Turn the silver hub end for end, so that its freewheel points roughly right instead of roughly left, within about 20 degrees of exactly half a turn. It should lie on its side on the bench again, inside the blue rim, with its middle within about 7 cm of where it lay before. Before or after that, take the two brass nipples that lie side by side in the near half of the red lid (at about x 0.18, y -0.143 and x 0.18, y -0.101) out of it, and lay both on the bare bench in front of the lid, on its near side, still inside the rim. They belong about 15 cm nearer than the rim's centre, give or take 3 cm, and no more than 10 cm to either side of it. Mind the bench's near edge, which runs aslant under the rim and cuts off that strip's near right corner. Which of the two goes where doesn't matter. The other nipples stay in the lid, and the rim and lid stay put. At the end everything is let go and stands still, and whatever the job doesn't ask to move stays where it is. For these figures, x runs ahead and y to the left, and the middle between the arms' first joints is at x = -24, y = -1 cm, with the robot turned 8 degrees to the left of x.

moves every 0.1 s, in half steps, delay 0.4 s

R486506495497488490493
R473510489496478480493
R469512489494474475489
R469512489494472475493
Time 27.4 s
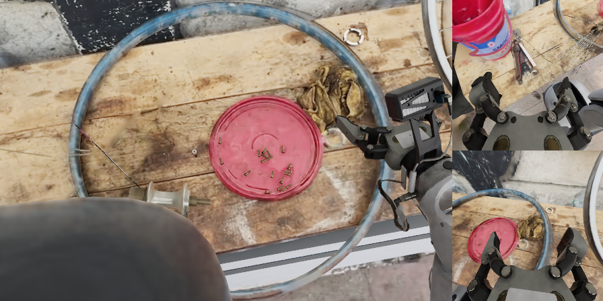C569 R554665333464529589593500538121e575682207 L365660268525559577596498471121e387662163

R471512489494472475489
R471512489494474475493
R469512489495474473489
R469512489495472473492
R469510489495472473489
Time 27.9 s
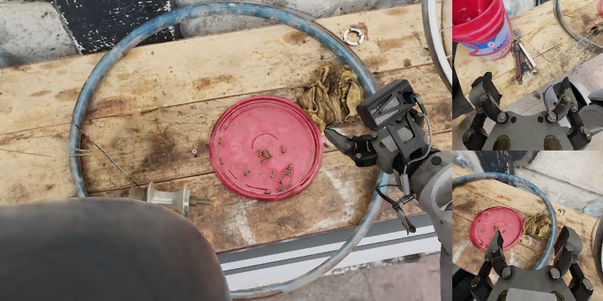C569 R547668330452540578581486556107e582678210 L365660268525559577596498471121e387662163

R471510489494474475493
R471510489494474475489
R473512489495474473492
R471510489495472473489
R471510489494472475493
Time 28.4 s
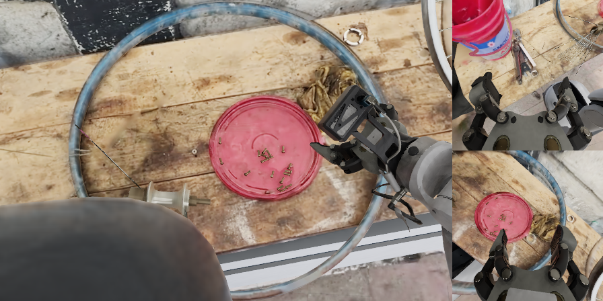C569 R538671326445555563560474575091e592670218 L365660268525559577596498471121e387662163

R473508491497474474489
R473508491497474474492e521448554
R471508491496472476489e517446558
R475510492495472473493
R473508493494474475489
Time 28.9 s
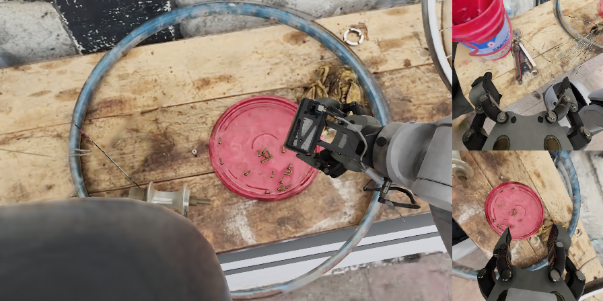C569 R530675323446571546533468589075e598661230 L365660268525559577596498471121e387662163

R466504495496474478492e486474561
R465508493496472478489e484470559
R471512491496472476493
R469514493496472478489
R467514491496472478492
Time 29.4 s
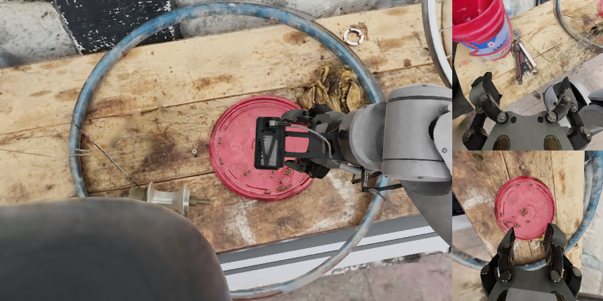C569 R522678319454584529503469595059e598653244 L365660268525559577596498471121e387662163

R469518493494472477489e482442559
R475520494494472475493
R478520496497474474489
R476522496496472476492
R482522496496474478489
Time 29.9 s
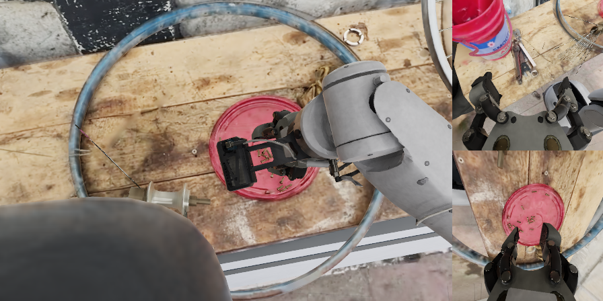C569 R515683316468594514473476593043e593646258 L365660268525559577596498471121e387662163

R488520499498480482493
R499514506500482482500e468374535
R503504508501490488500e474418522
R507502509501492488493
R498510502499490490493
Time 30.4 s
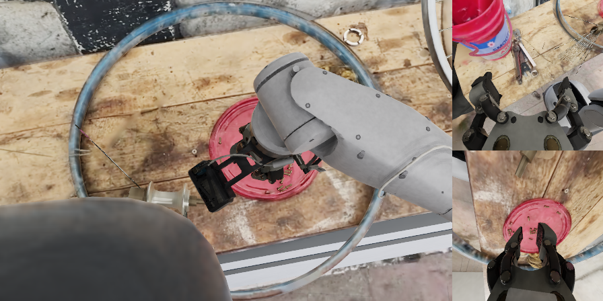C569 R509690313485599503448489585026e586630270 L365660268525559577596498471121e387662163

R500510502499488488495
R498510502499488488500
R502510504501490486500
R500506502501494492500
Re486484503
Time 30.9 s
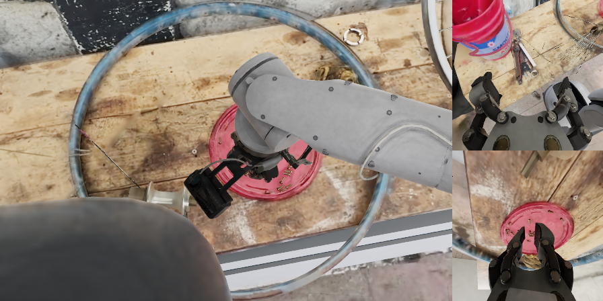C569 R509693313494600500439496579018e579610276 L365660268525559577596498471121e387662163

hold
hold
hold
hold
R500506502
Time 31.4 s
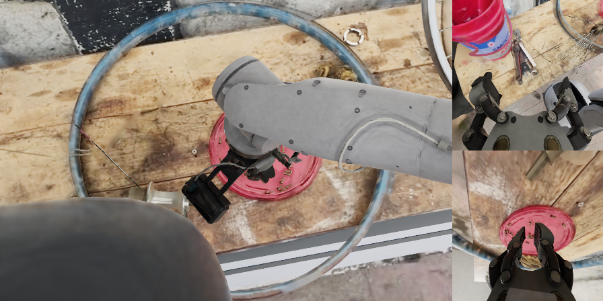C569 R509695313500600500434500576017e573602278 L365660268525559577596498471121e387662163

R502512500
R502516498
R502516496e490490501
R502516498e488484501
R504510500
R500506500
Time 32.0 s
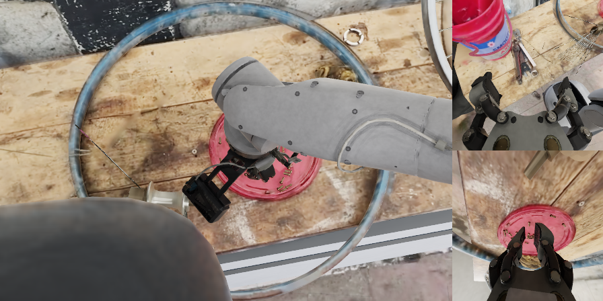C569 R509696314500600501434500575017e572602278 L365660268525559577596498471121e387662163

R500506500
R500508500e484480500
R500500500
R500500500500500500500
hold
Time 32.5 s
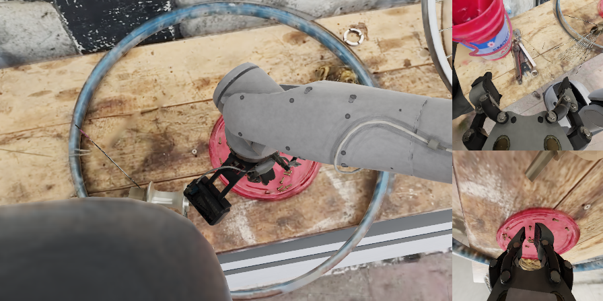C569 R509699314500600500434500575017e571600278 L365660268525559577596498471121e387662163

hold
R500502498500500500483
R500502498500500500483e508512501
R500500498500500500494e508510501
hold
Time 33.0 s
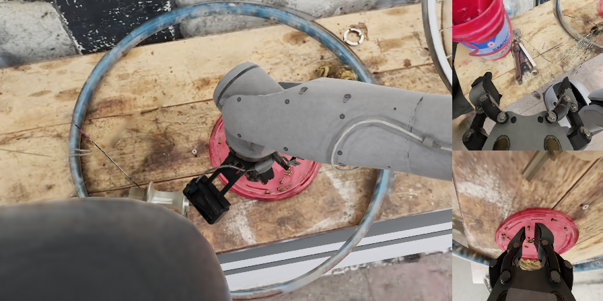C569 R509699314500600500434499576017e569598278 L365660268525559577596498471121e387662163

hold
hold
R500472498
R500444498
R499456506
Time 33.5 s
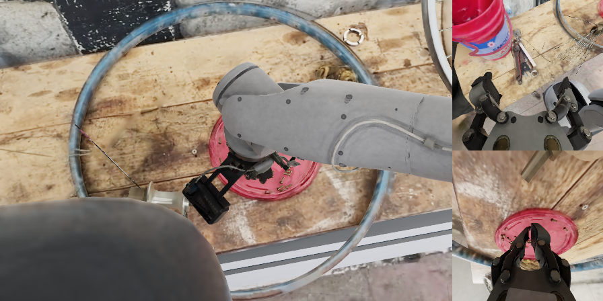C569 R509699314499600501435499576004e570599278 L365660268525559577596498471121e387662163

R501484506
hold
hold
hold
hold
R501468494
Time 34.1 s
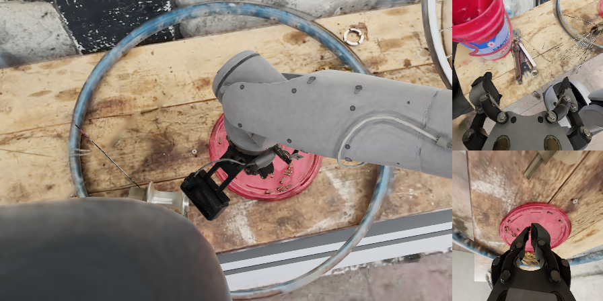C569 R508692314499600500435499576004e570594276 L365660268525559577596498471121e387662163

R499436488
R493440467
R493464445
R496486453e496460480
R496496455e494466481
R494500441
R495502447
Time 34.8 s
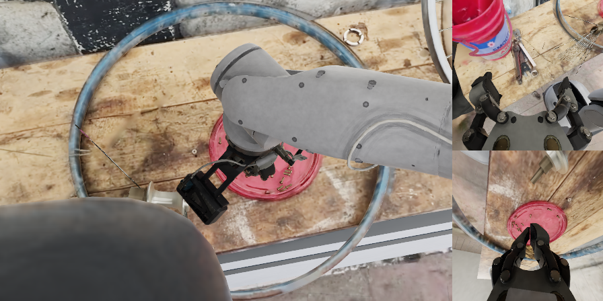C569 R508683308499600500435499576000e571588273 L365660268525559577596498471121e387662163

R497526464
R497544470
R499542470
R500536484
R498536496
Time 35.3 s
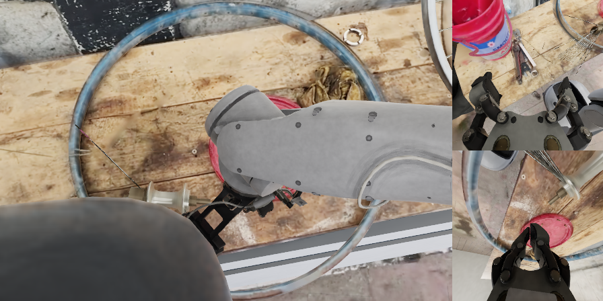C569 R506683296499600501435499576000e571582269 L365660268525559577596498471121e387662163

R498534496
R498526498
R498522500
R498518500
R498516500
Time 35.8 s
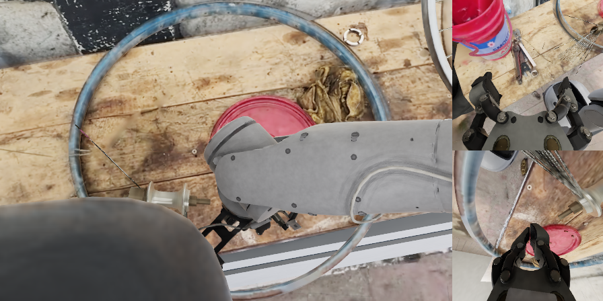C569 R506692292499600501435499576000e570586272 L365660268525559577596498471121e387662163

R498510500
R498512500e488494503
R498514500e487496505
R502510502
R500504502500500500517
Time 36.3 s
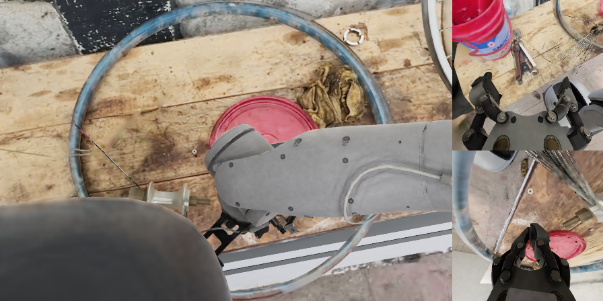C569 R506697292499600501435499576000e569588274 L365660268525559577596498471121e387662163

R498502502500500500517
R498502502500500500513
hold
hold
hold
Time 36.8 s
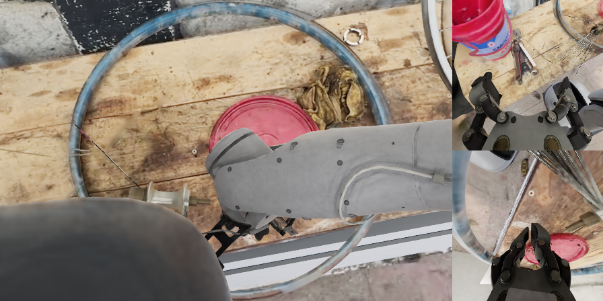C569 R506699292499600500435499576009e568588275 L365660268525559577596498471121e387662163

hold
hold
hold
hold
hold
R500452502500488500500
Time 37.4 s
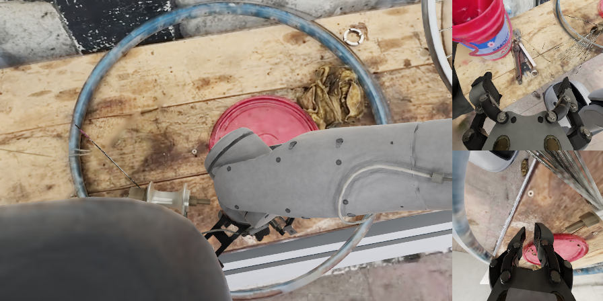C569 R506699292499600500435499576017e568588274 L365660268525559577596498471121e387662163

R502404504500476500500
R511412533502474502500
R527446553502476502500
R532464559502480502500
R535484558502480502500
R548496567502476496500
R544504561500480498500e488492501
R530504541500488498500
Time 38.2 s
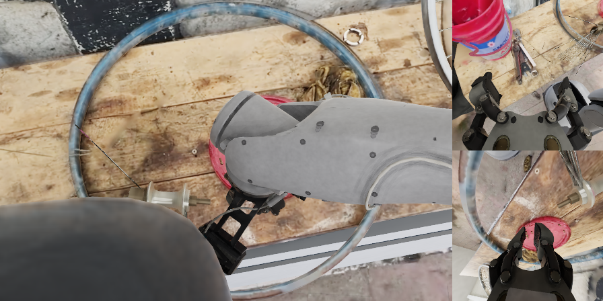C569 R510684298500600499420500560017e573584269 L365660268525559577596498471121e387662163

R516518522500490498500
R507532511500488500500
R506536505500488500500e467490509
R506528505500490500500e457480504
R510518505500492496500
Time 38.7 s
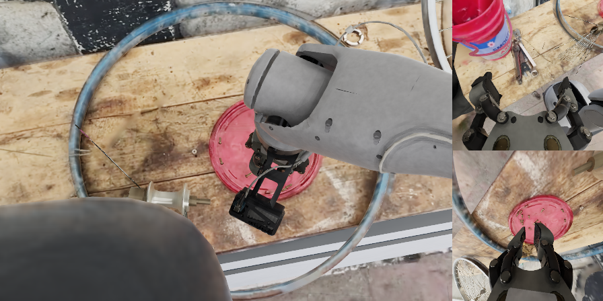C569 R518684311500600500410500545017e569578268 L365660268525559577596498471121e387662163

R506514505
R504514502500496500500e470488503
R504516504500494500500e462484502
R508512505500494496500
R506512505500494498500
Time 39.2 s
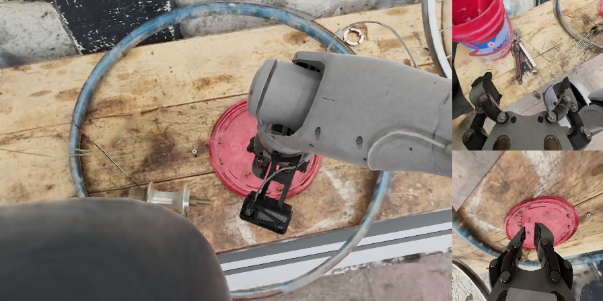C569 R519691312500600500407500536017e564578270 L365660268525559577596498471121e387662163

R502508502
Re490496501
Re490494499
hold
hold
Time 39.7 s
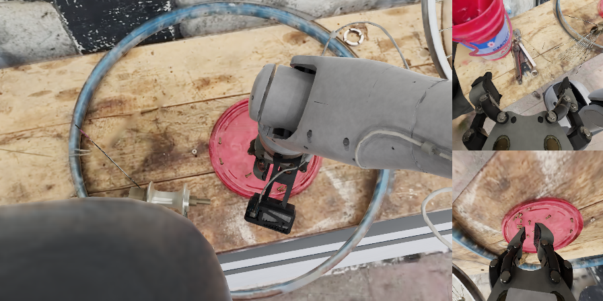C569 R520694313500600500405500532017e559577271 L365660268525559577596498471121e387662163

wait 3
R500506500
R500512498
R502512498
R502512498
R502516500e482500504
R502512500e480496502
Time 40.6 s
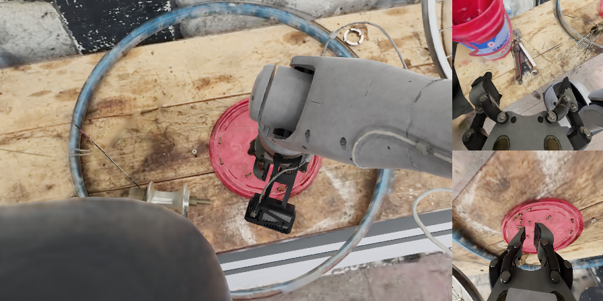C569 R520695313500600500405500532017e558576271 L365660268525559577596498471121e387662163

R504506498
R500504500
R500506500
R500508500
R500508500
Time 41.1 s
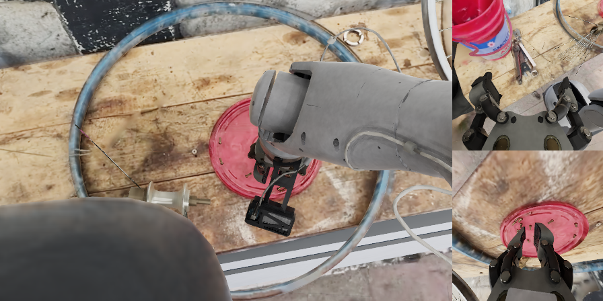C569 R520698313500600500405500532017e556577272 L365660268525559577596498471121e387662163

R500508500
R500500500
hold
hold
hold
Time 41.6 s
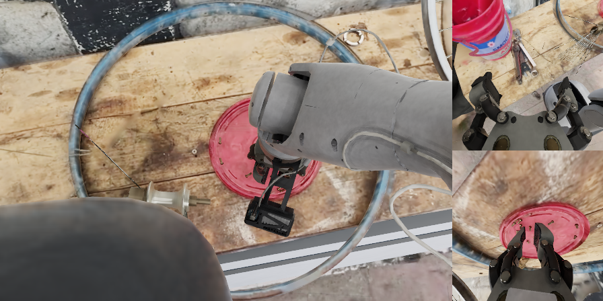C569 R520699313500600500405500532017e555577272 L365660268525559577596498471121e387662163

R500502500500500500483
R500502500500500500483
R500500500500500500493
hold
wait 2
R500474500
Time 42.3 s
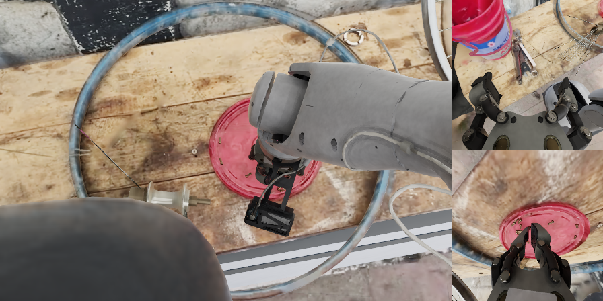C569 R520699313500600500405500532004e555577272 L365660268525559577596498471121e387662163

R500444500
R500456502
R500484502
R500500496
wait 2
R497500470
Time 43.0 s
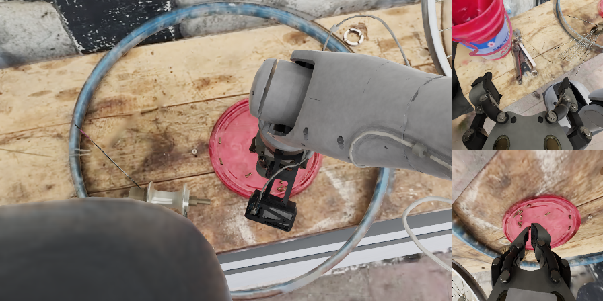C569 R520692314500600500405500532004e556573269 L365660268525559577596498471121e387662163

R492498441
R490496435
R492500439
R491506443
R491508449
R494504461
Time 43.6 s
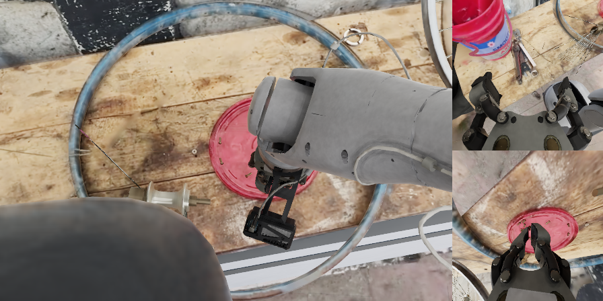C569 R519692306500600500405500532004e557571267 L365660268525559577596498471121e387662163

R496502476e491490493
R495510485e488496501
R501516492
R501518490
R501516492
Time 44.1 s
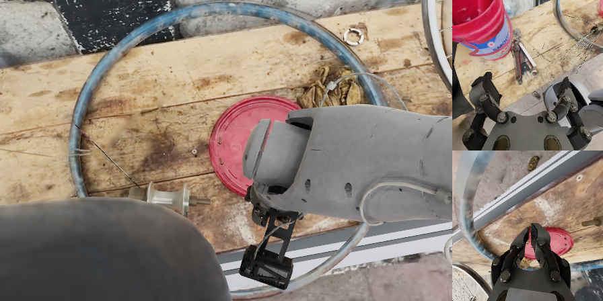C569 R517693294500600499405500532004e558569264 L365660268525559577596498471121e387662163

R501516492
R501516494
R500516496
R500512498
R500506500500500500514
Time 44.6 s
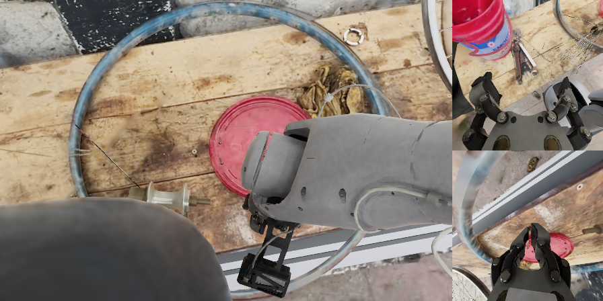C569 R517696292499600500405499532004e557569265 L365660268525559577596498471121e387662163

R500502502500500500514
R500502502500500500511
hold
hold
hold
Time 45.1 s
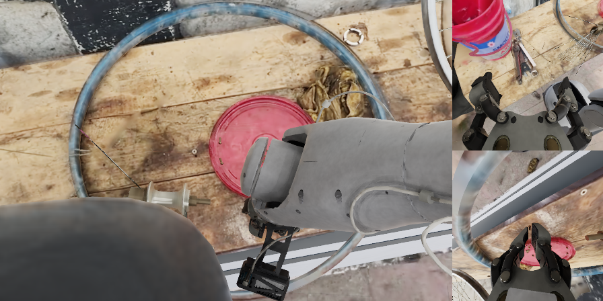C569 R517699291499600500405499532010e556571266 L365660268525559577596498471121e387662163

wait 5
R497478510500510500500
R494454520500520500500
R489458535502526500500
R486474541502530500500
R486488541502532498500
R486496541502534498500
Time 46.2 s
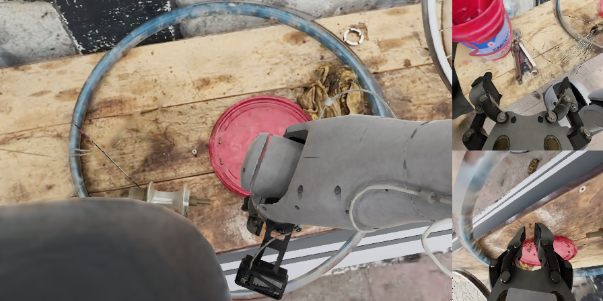C569 R517697292500600498407500537017e556570266 L365660268525559577596498471121e387662163

R486500541500532498500
R488502541500532500500
R496504526502518500500
R496506522500516498500e469502505
R494506524500522498500e465502507
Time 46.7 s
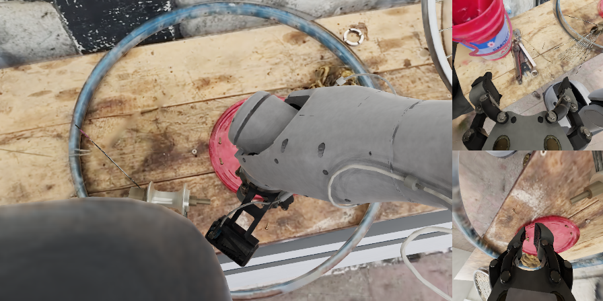C569 R513692301499600499422500562017e552569265 L365660268525559577596498471121e387662163

R493504527502520498500
R497504514500510498500
R499504512500508498500
R499506512500512500500
R497506512500512500500
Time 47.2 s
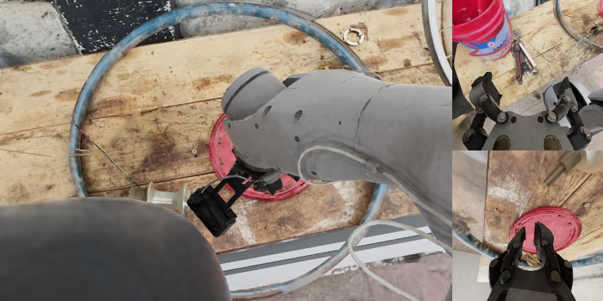C569 R511693308499600500437500577017e545570268 L365660268525559577596498471121e387662163

R497508512500512500500
R497508514500512498500
R499506512500510498500e480504502
R499502506
hold
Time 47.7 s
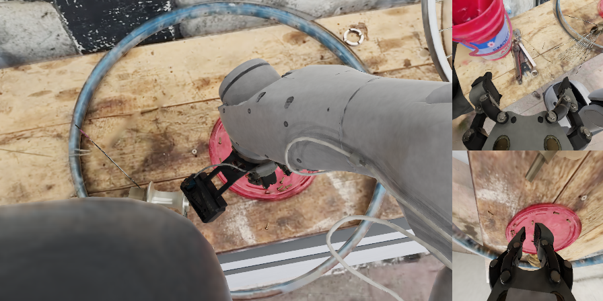C569 R510694311499600500445500583017e542571269 L365660268525559577596498471121e387662163

hold
hold
R500506496
R501512494
R501512492
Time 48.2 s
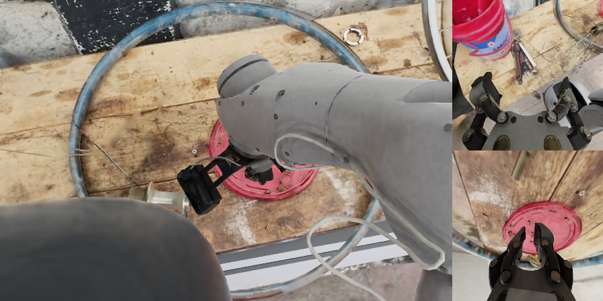C569 R510695313500600500449500586017e539572270 L365660268525559577596498471121e387662163

R503512494
R502514496
R502514498
R502510498
R502506500
R502506500
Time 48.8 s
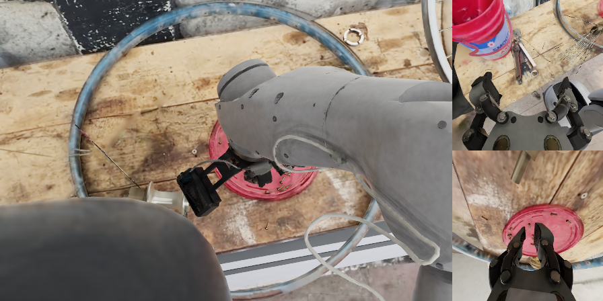C569 R509697313499600500450500586017e539573271 L365660268525559577596498471121e387662163

R502508500
R502508500
R500500500
hold
hold
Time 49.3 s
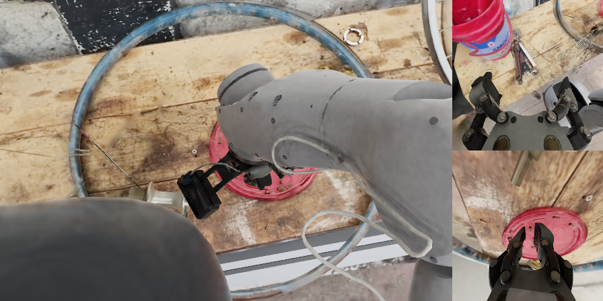C569 R509699312499600500450500586017e539574271 L365660268525559577596498471121e387662163

hold
R500500500500500500483
R500500500500500500483
R500502500500500500493
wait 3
R500472500
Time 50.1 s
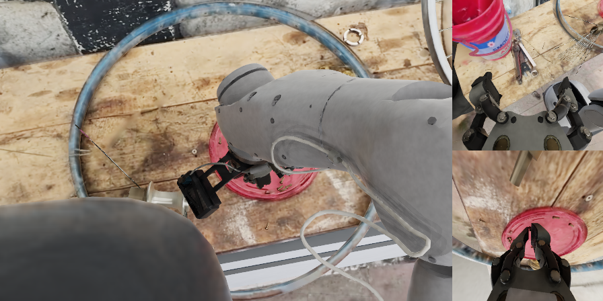C569 R509699313500600500450500586004e539574271 L365660268525559577596498471121e387662163

R500444500
R498456504
R498484502
hold
hold
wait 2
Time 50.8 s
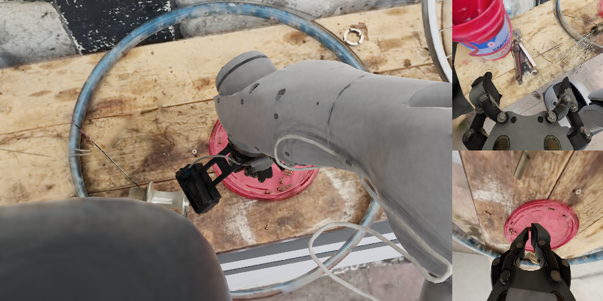C569 R509692313500600500449500586004e539570268 L365660268525559577596498471121e387662163

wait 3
R499468494
R499436490
R493442469
R489464447
R494484455
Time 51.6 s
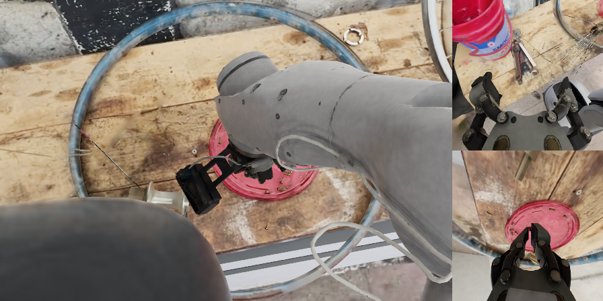C569 R509691312500600499450501586004e540570267 L365660268525559577596498471121e387662163

R494496455
R492504441
R495504449e502488482
R497526468e501504506
R494546475
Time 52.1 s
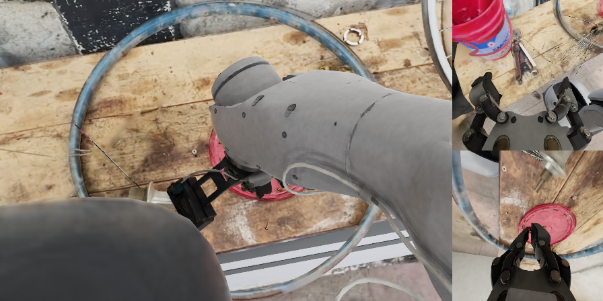C569 R507682303499600500450500587004e541562259 L365660268525559577596498471121e387662163

R499544472
R504538484
R502536496
R504534498
R504528500
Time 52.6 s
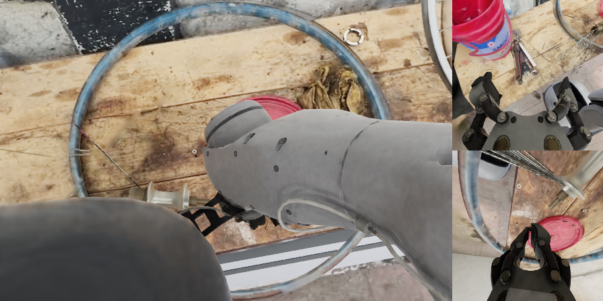C569 R505687293499600500450499587004e540561258 L365660268525559577596498471121e387662163

R504522500
R502518502
R502516502
R502510502e505510511
R504512502e505510511
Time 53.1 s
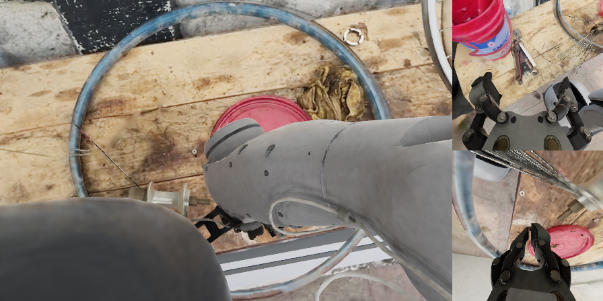C569 R505695292499600500450500586004e538565262 L365660268525559577596498471121e387662163

R500514502
R500512502
R502506502500500500514
R502502504500500500514
R502502504500500500511
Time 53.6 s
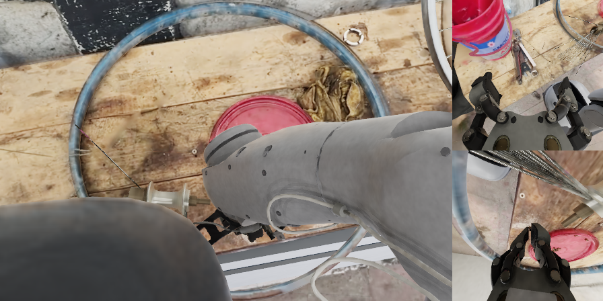C569 R505698292499600500450500586004e538567265 L365660268525559577596498471121e387662163

R502500504
hold
hold
hold
hold
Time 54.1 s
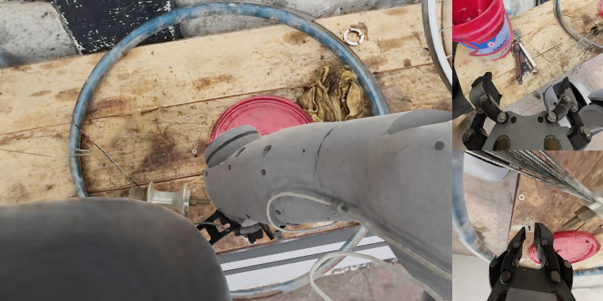C569 R505699292499600499449500586017e538568266 L365660268525559577596498471121e387662163

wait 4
R494466501500510500507
R488430503500520500507
R468418515504526500514
R456426520504530498511
R443448525502528498517e470488481
R437466528502526498512e464502497
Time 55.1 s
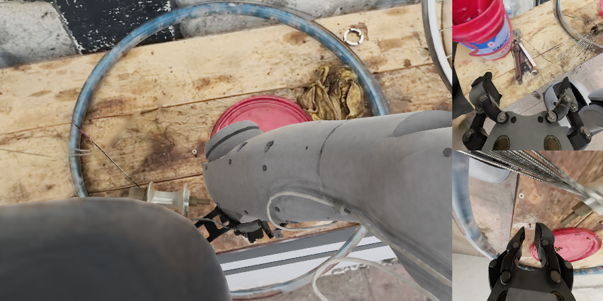C569 R505695292499600498455501589021e537566264 L365660268525559577596498471121e387662163

R452484516502518500507
R452494516502516498511
R450498515500520498510
R448500517502518498506e478522522
R473504507500510498500e500518522
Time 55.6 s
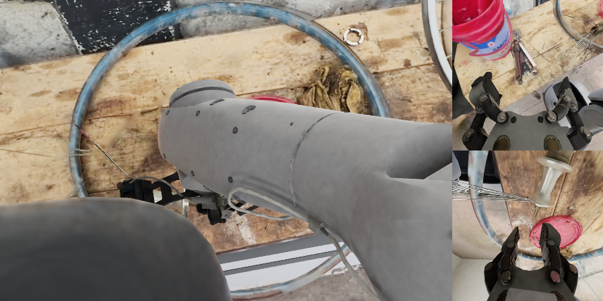C569 R493681296498600499480501598043e532561257 L365660268525559577596498471121e387662163

R474504501498508502511
R473500507500510500511
R473500507500508498507
R480502504500506498500e504516520
R484502502500506498500e512516523
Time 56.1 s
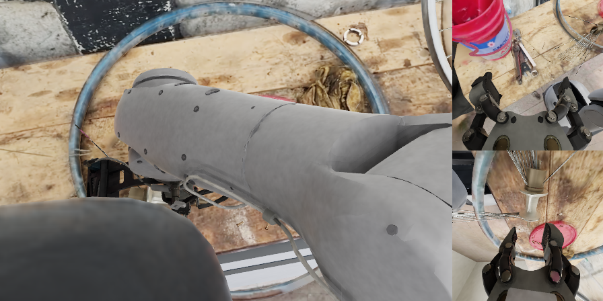C569 R483680300499600500494500600055e527565260 L365660268525559577596498471121e387662163

R480502500498506502500
R482500502500506502500
R486500503500506500500
R488502501
R492502499e505510513
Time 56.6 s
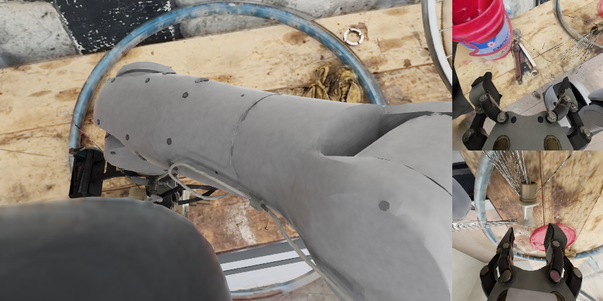C569 R478680301500600500502500600064e526567263 L365660268525559577596498471121e387662163

R496502498e509508511
R496502496
hold
hold
hold
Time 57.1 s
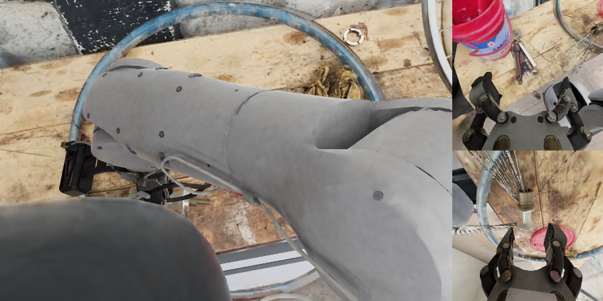C569 R475680302500600500505500600064e526569265 L365660268525559577596498471121e387662163

R504522498500502500500
R508540499
R511538495
R505532494e508522523
R500530496e510524523
R499526494
R500520498
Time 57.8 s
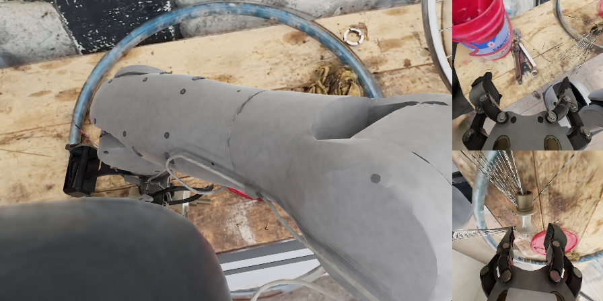C569 R476684302499600500506500600064e526571267 L365660268525559577596498471121e387662163

R500516500
R500516500
R500516500e505516513
R500516498e507518515
R498512498
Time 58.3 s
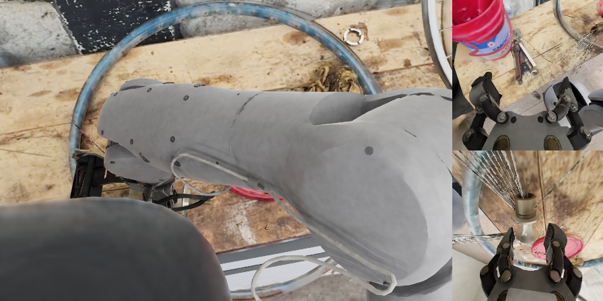C569 R476691302499600500506500600064e527575271 L365660268525559577596498471121e387662163

R498504498500502500460
R498500500500502500460
R500500500500500500460
R500500500500500500460
R500500498500500500460
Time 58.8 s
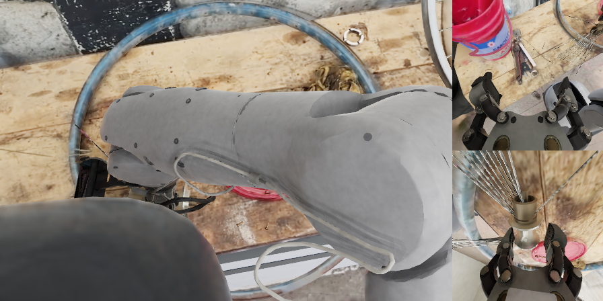C569 R476694302499600500506500600057e528578273 L365660268525559577596498471121e387662163

R500500498500500500460
hold
hold
hold
hold
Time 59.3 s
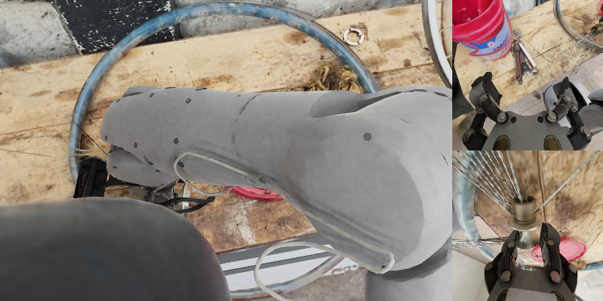C569 R476694302499600500507500600042e528578272 L365660268525559577596498471121e387662163

R500478500
R500456500
R496436498
R497430492
R497456494502454500490e532492499
R496482504502410502490e536516520
R496498500498400502490
R496498500498398502490
R494498499500398502490e556560544
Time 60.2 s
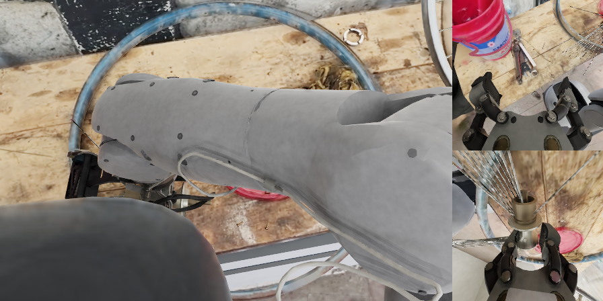C569 R477683300500600500499500600041e531573270 L365660268525559577596498471121e387662163

R494498499500400504490e523520514
R490498495495400506490
R506496499500386498490e487480487
R512496499501368494490e483480486
R517498494501352492490
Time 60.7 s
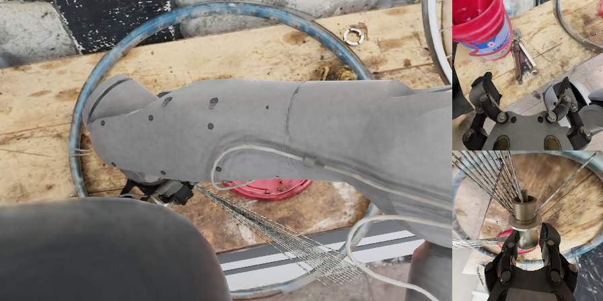C569 R476682301500600501419500559041e540580276 L365660268525559577596498471121e387662163

R525498492503336488490e476474482
R535498491504324482490e478476482
R545500490506322478490e481480484
R549500497508330479490e489488491
R538498504508348483490
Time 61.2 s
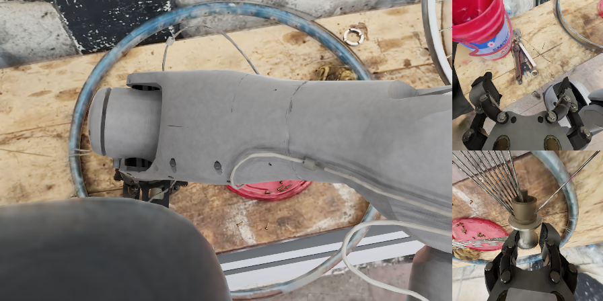C569 R471682301491600501401491495041e540578275 L365660268525559577596498471121e387662163

R520498506505370492490
R504516502502436498490
R496532500502490500490
R499536494
R497530494e499520514
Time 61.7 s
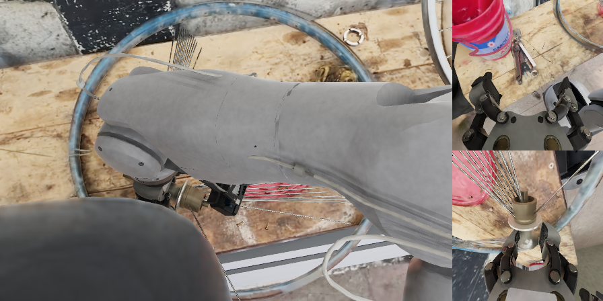C569 R476682299499600499477498403041e537576273 L365660268525559577596498471121e387662163

R496522496e501518512
R494516495
R496514500
R498510502
R498512502
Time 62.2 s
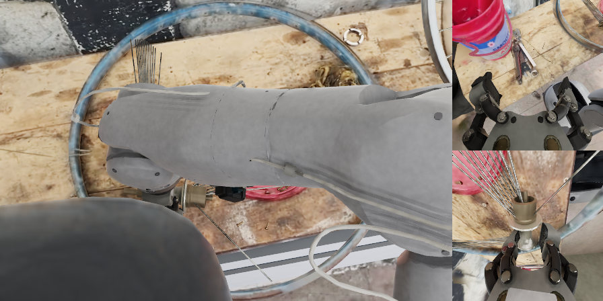C569 R476689298500600500493500400041e536579275 L365660268525559577596498471121e387662163

R498514502
R498512502
R498506504502500500524
R496502504502500500524
R496500502500498500520
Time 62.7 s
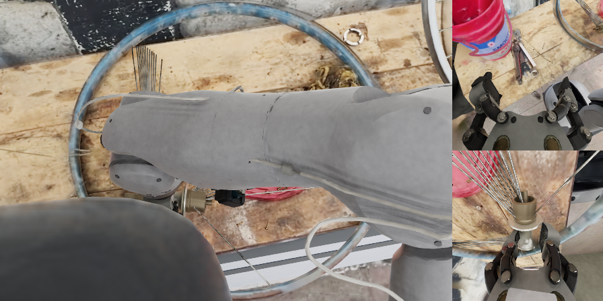C569 R476693298500600499493499400041e536581276 L365660268525559577596498471121e387662163

R498500502500498500505
hold
hold
hold
hold
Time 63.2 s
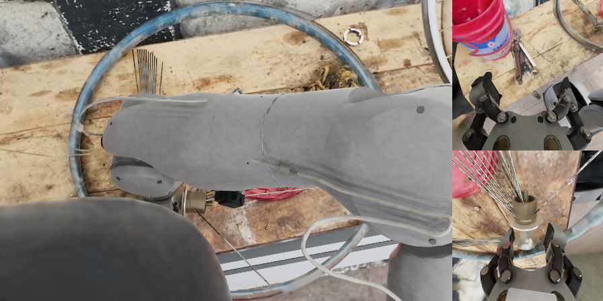C569 R476694298500600499494499400063e535582276 L365660268525559577596498471121e387662163

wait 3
R500462500
R500424500
R497398506
R499394506
R497434506
R497474506
hold
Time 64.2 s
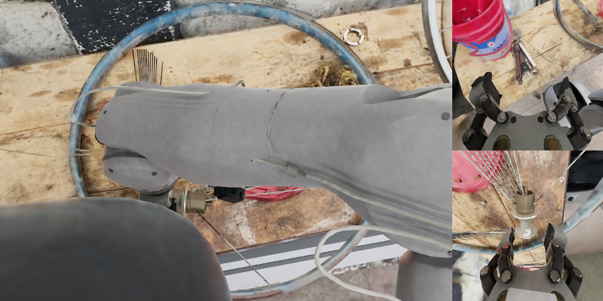C569 R476685297501600499494499400064e537578274 L365660268525559577596498471121e387662163

hold
hold
hold
hold
hold
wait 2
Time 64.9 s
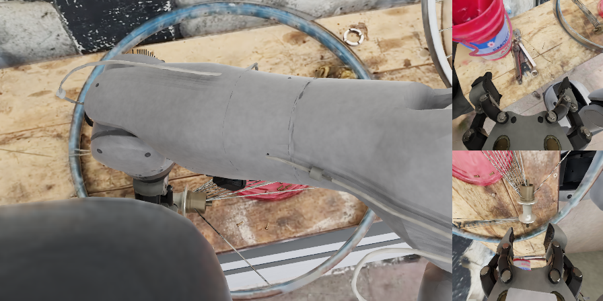C569 R475674298500600500494500400064e540573270 L365660268525559577596498471121e387662163

hold
hold
hold
hold
hold
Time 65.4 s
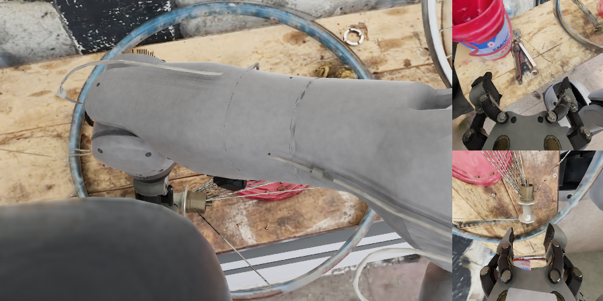C569 R476674298500600500494500400064e540573270 L365660268525559577596498471121e387662163

hold
hold
hold
hold
hold
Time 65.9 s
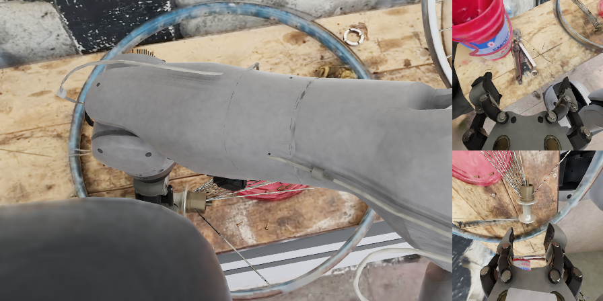C569 R476674298500600500494500400064e540573270 L365660268525559577596498471121e387662163

done
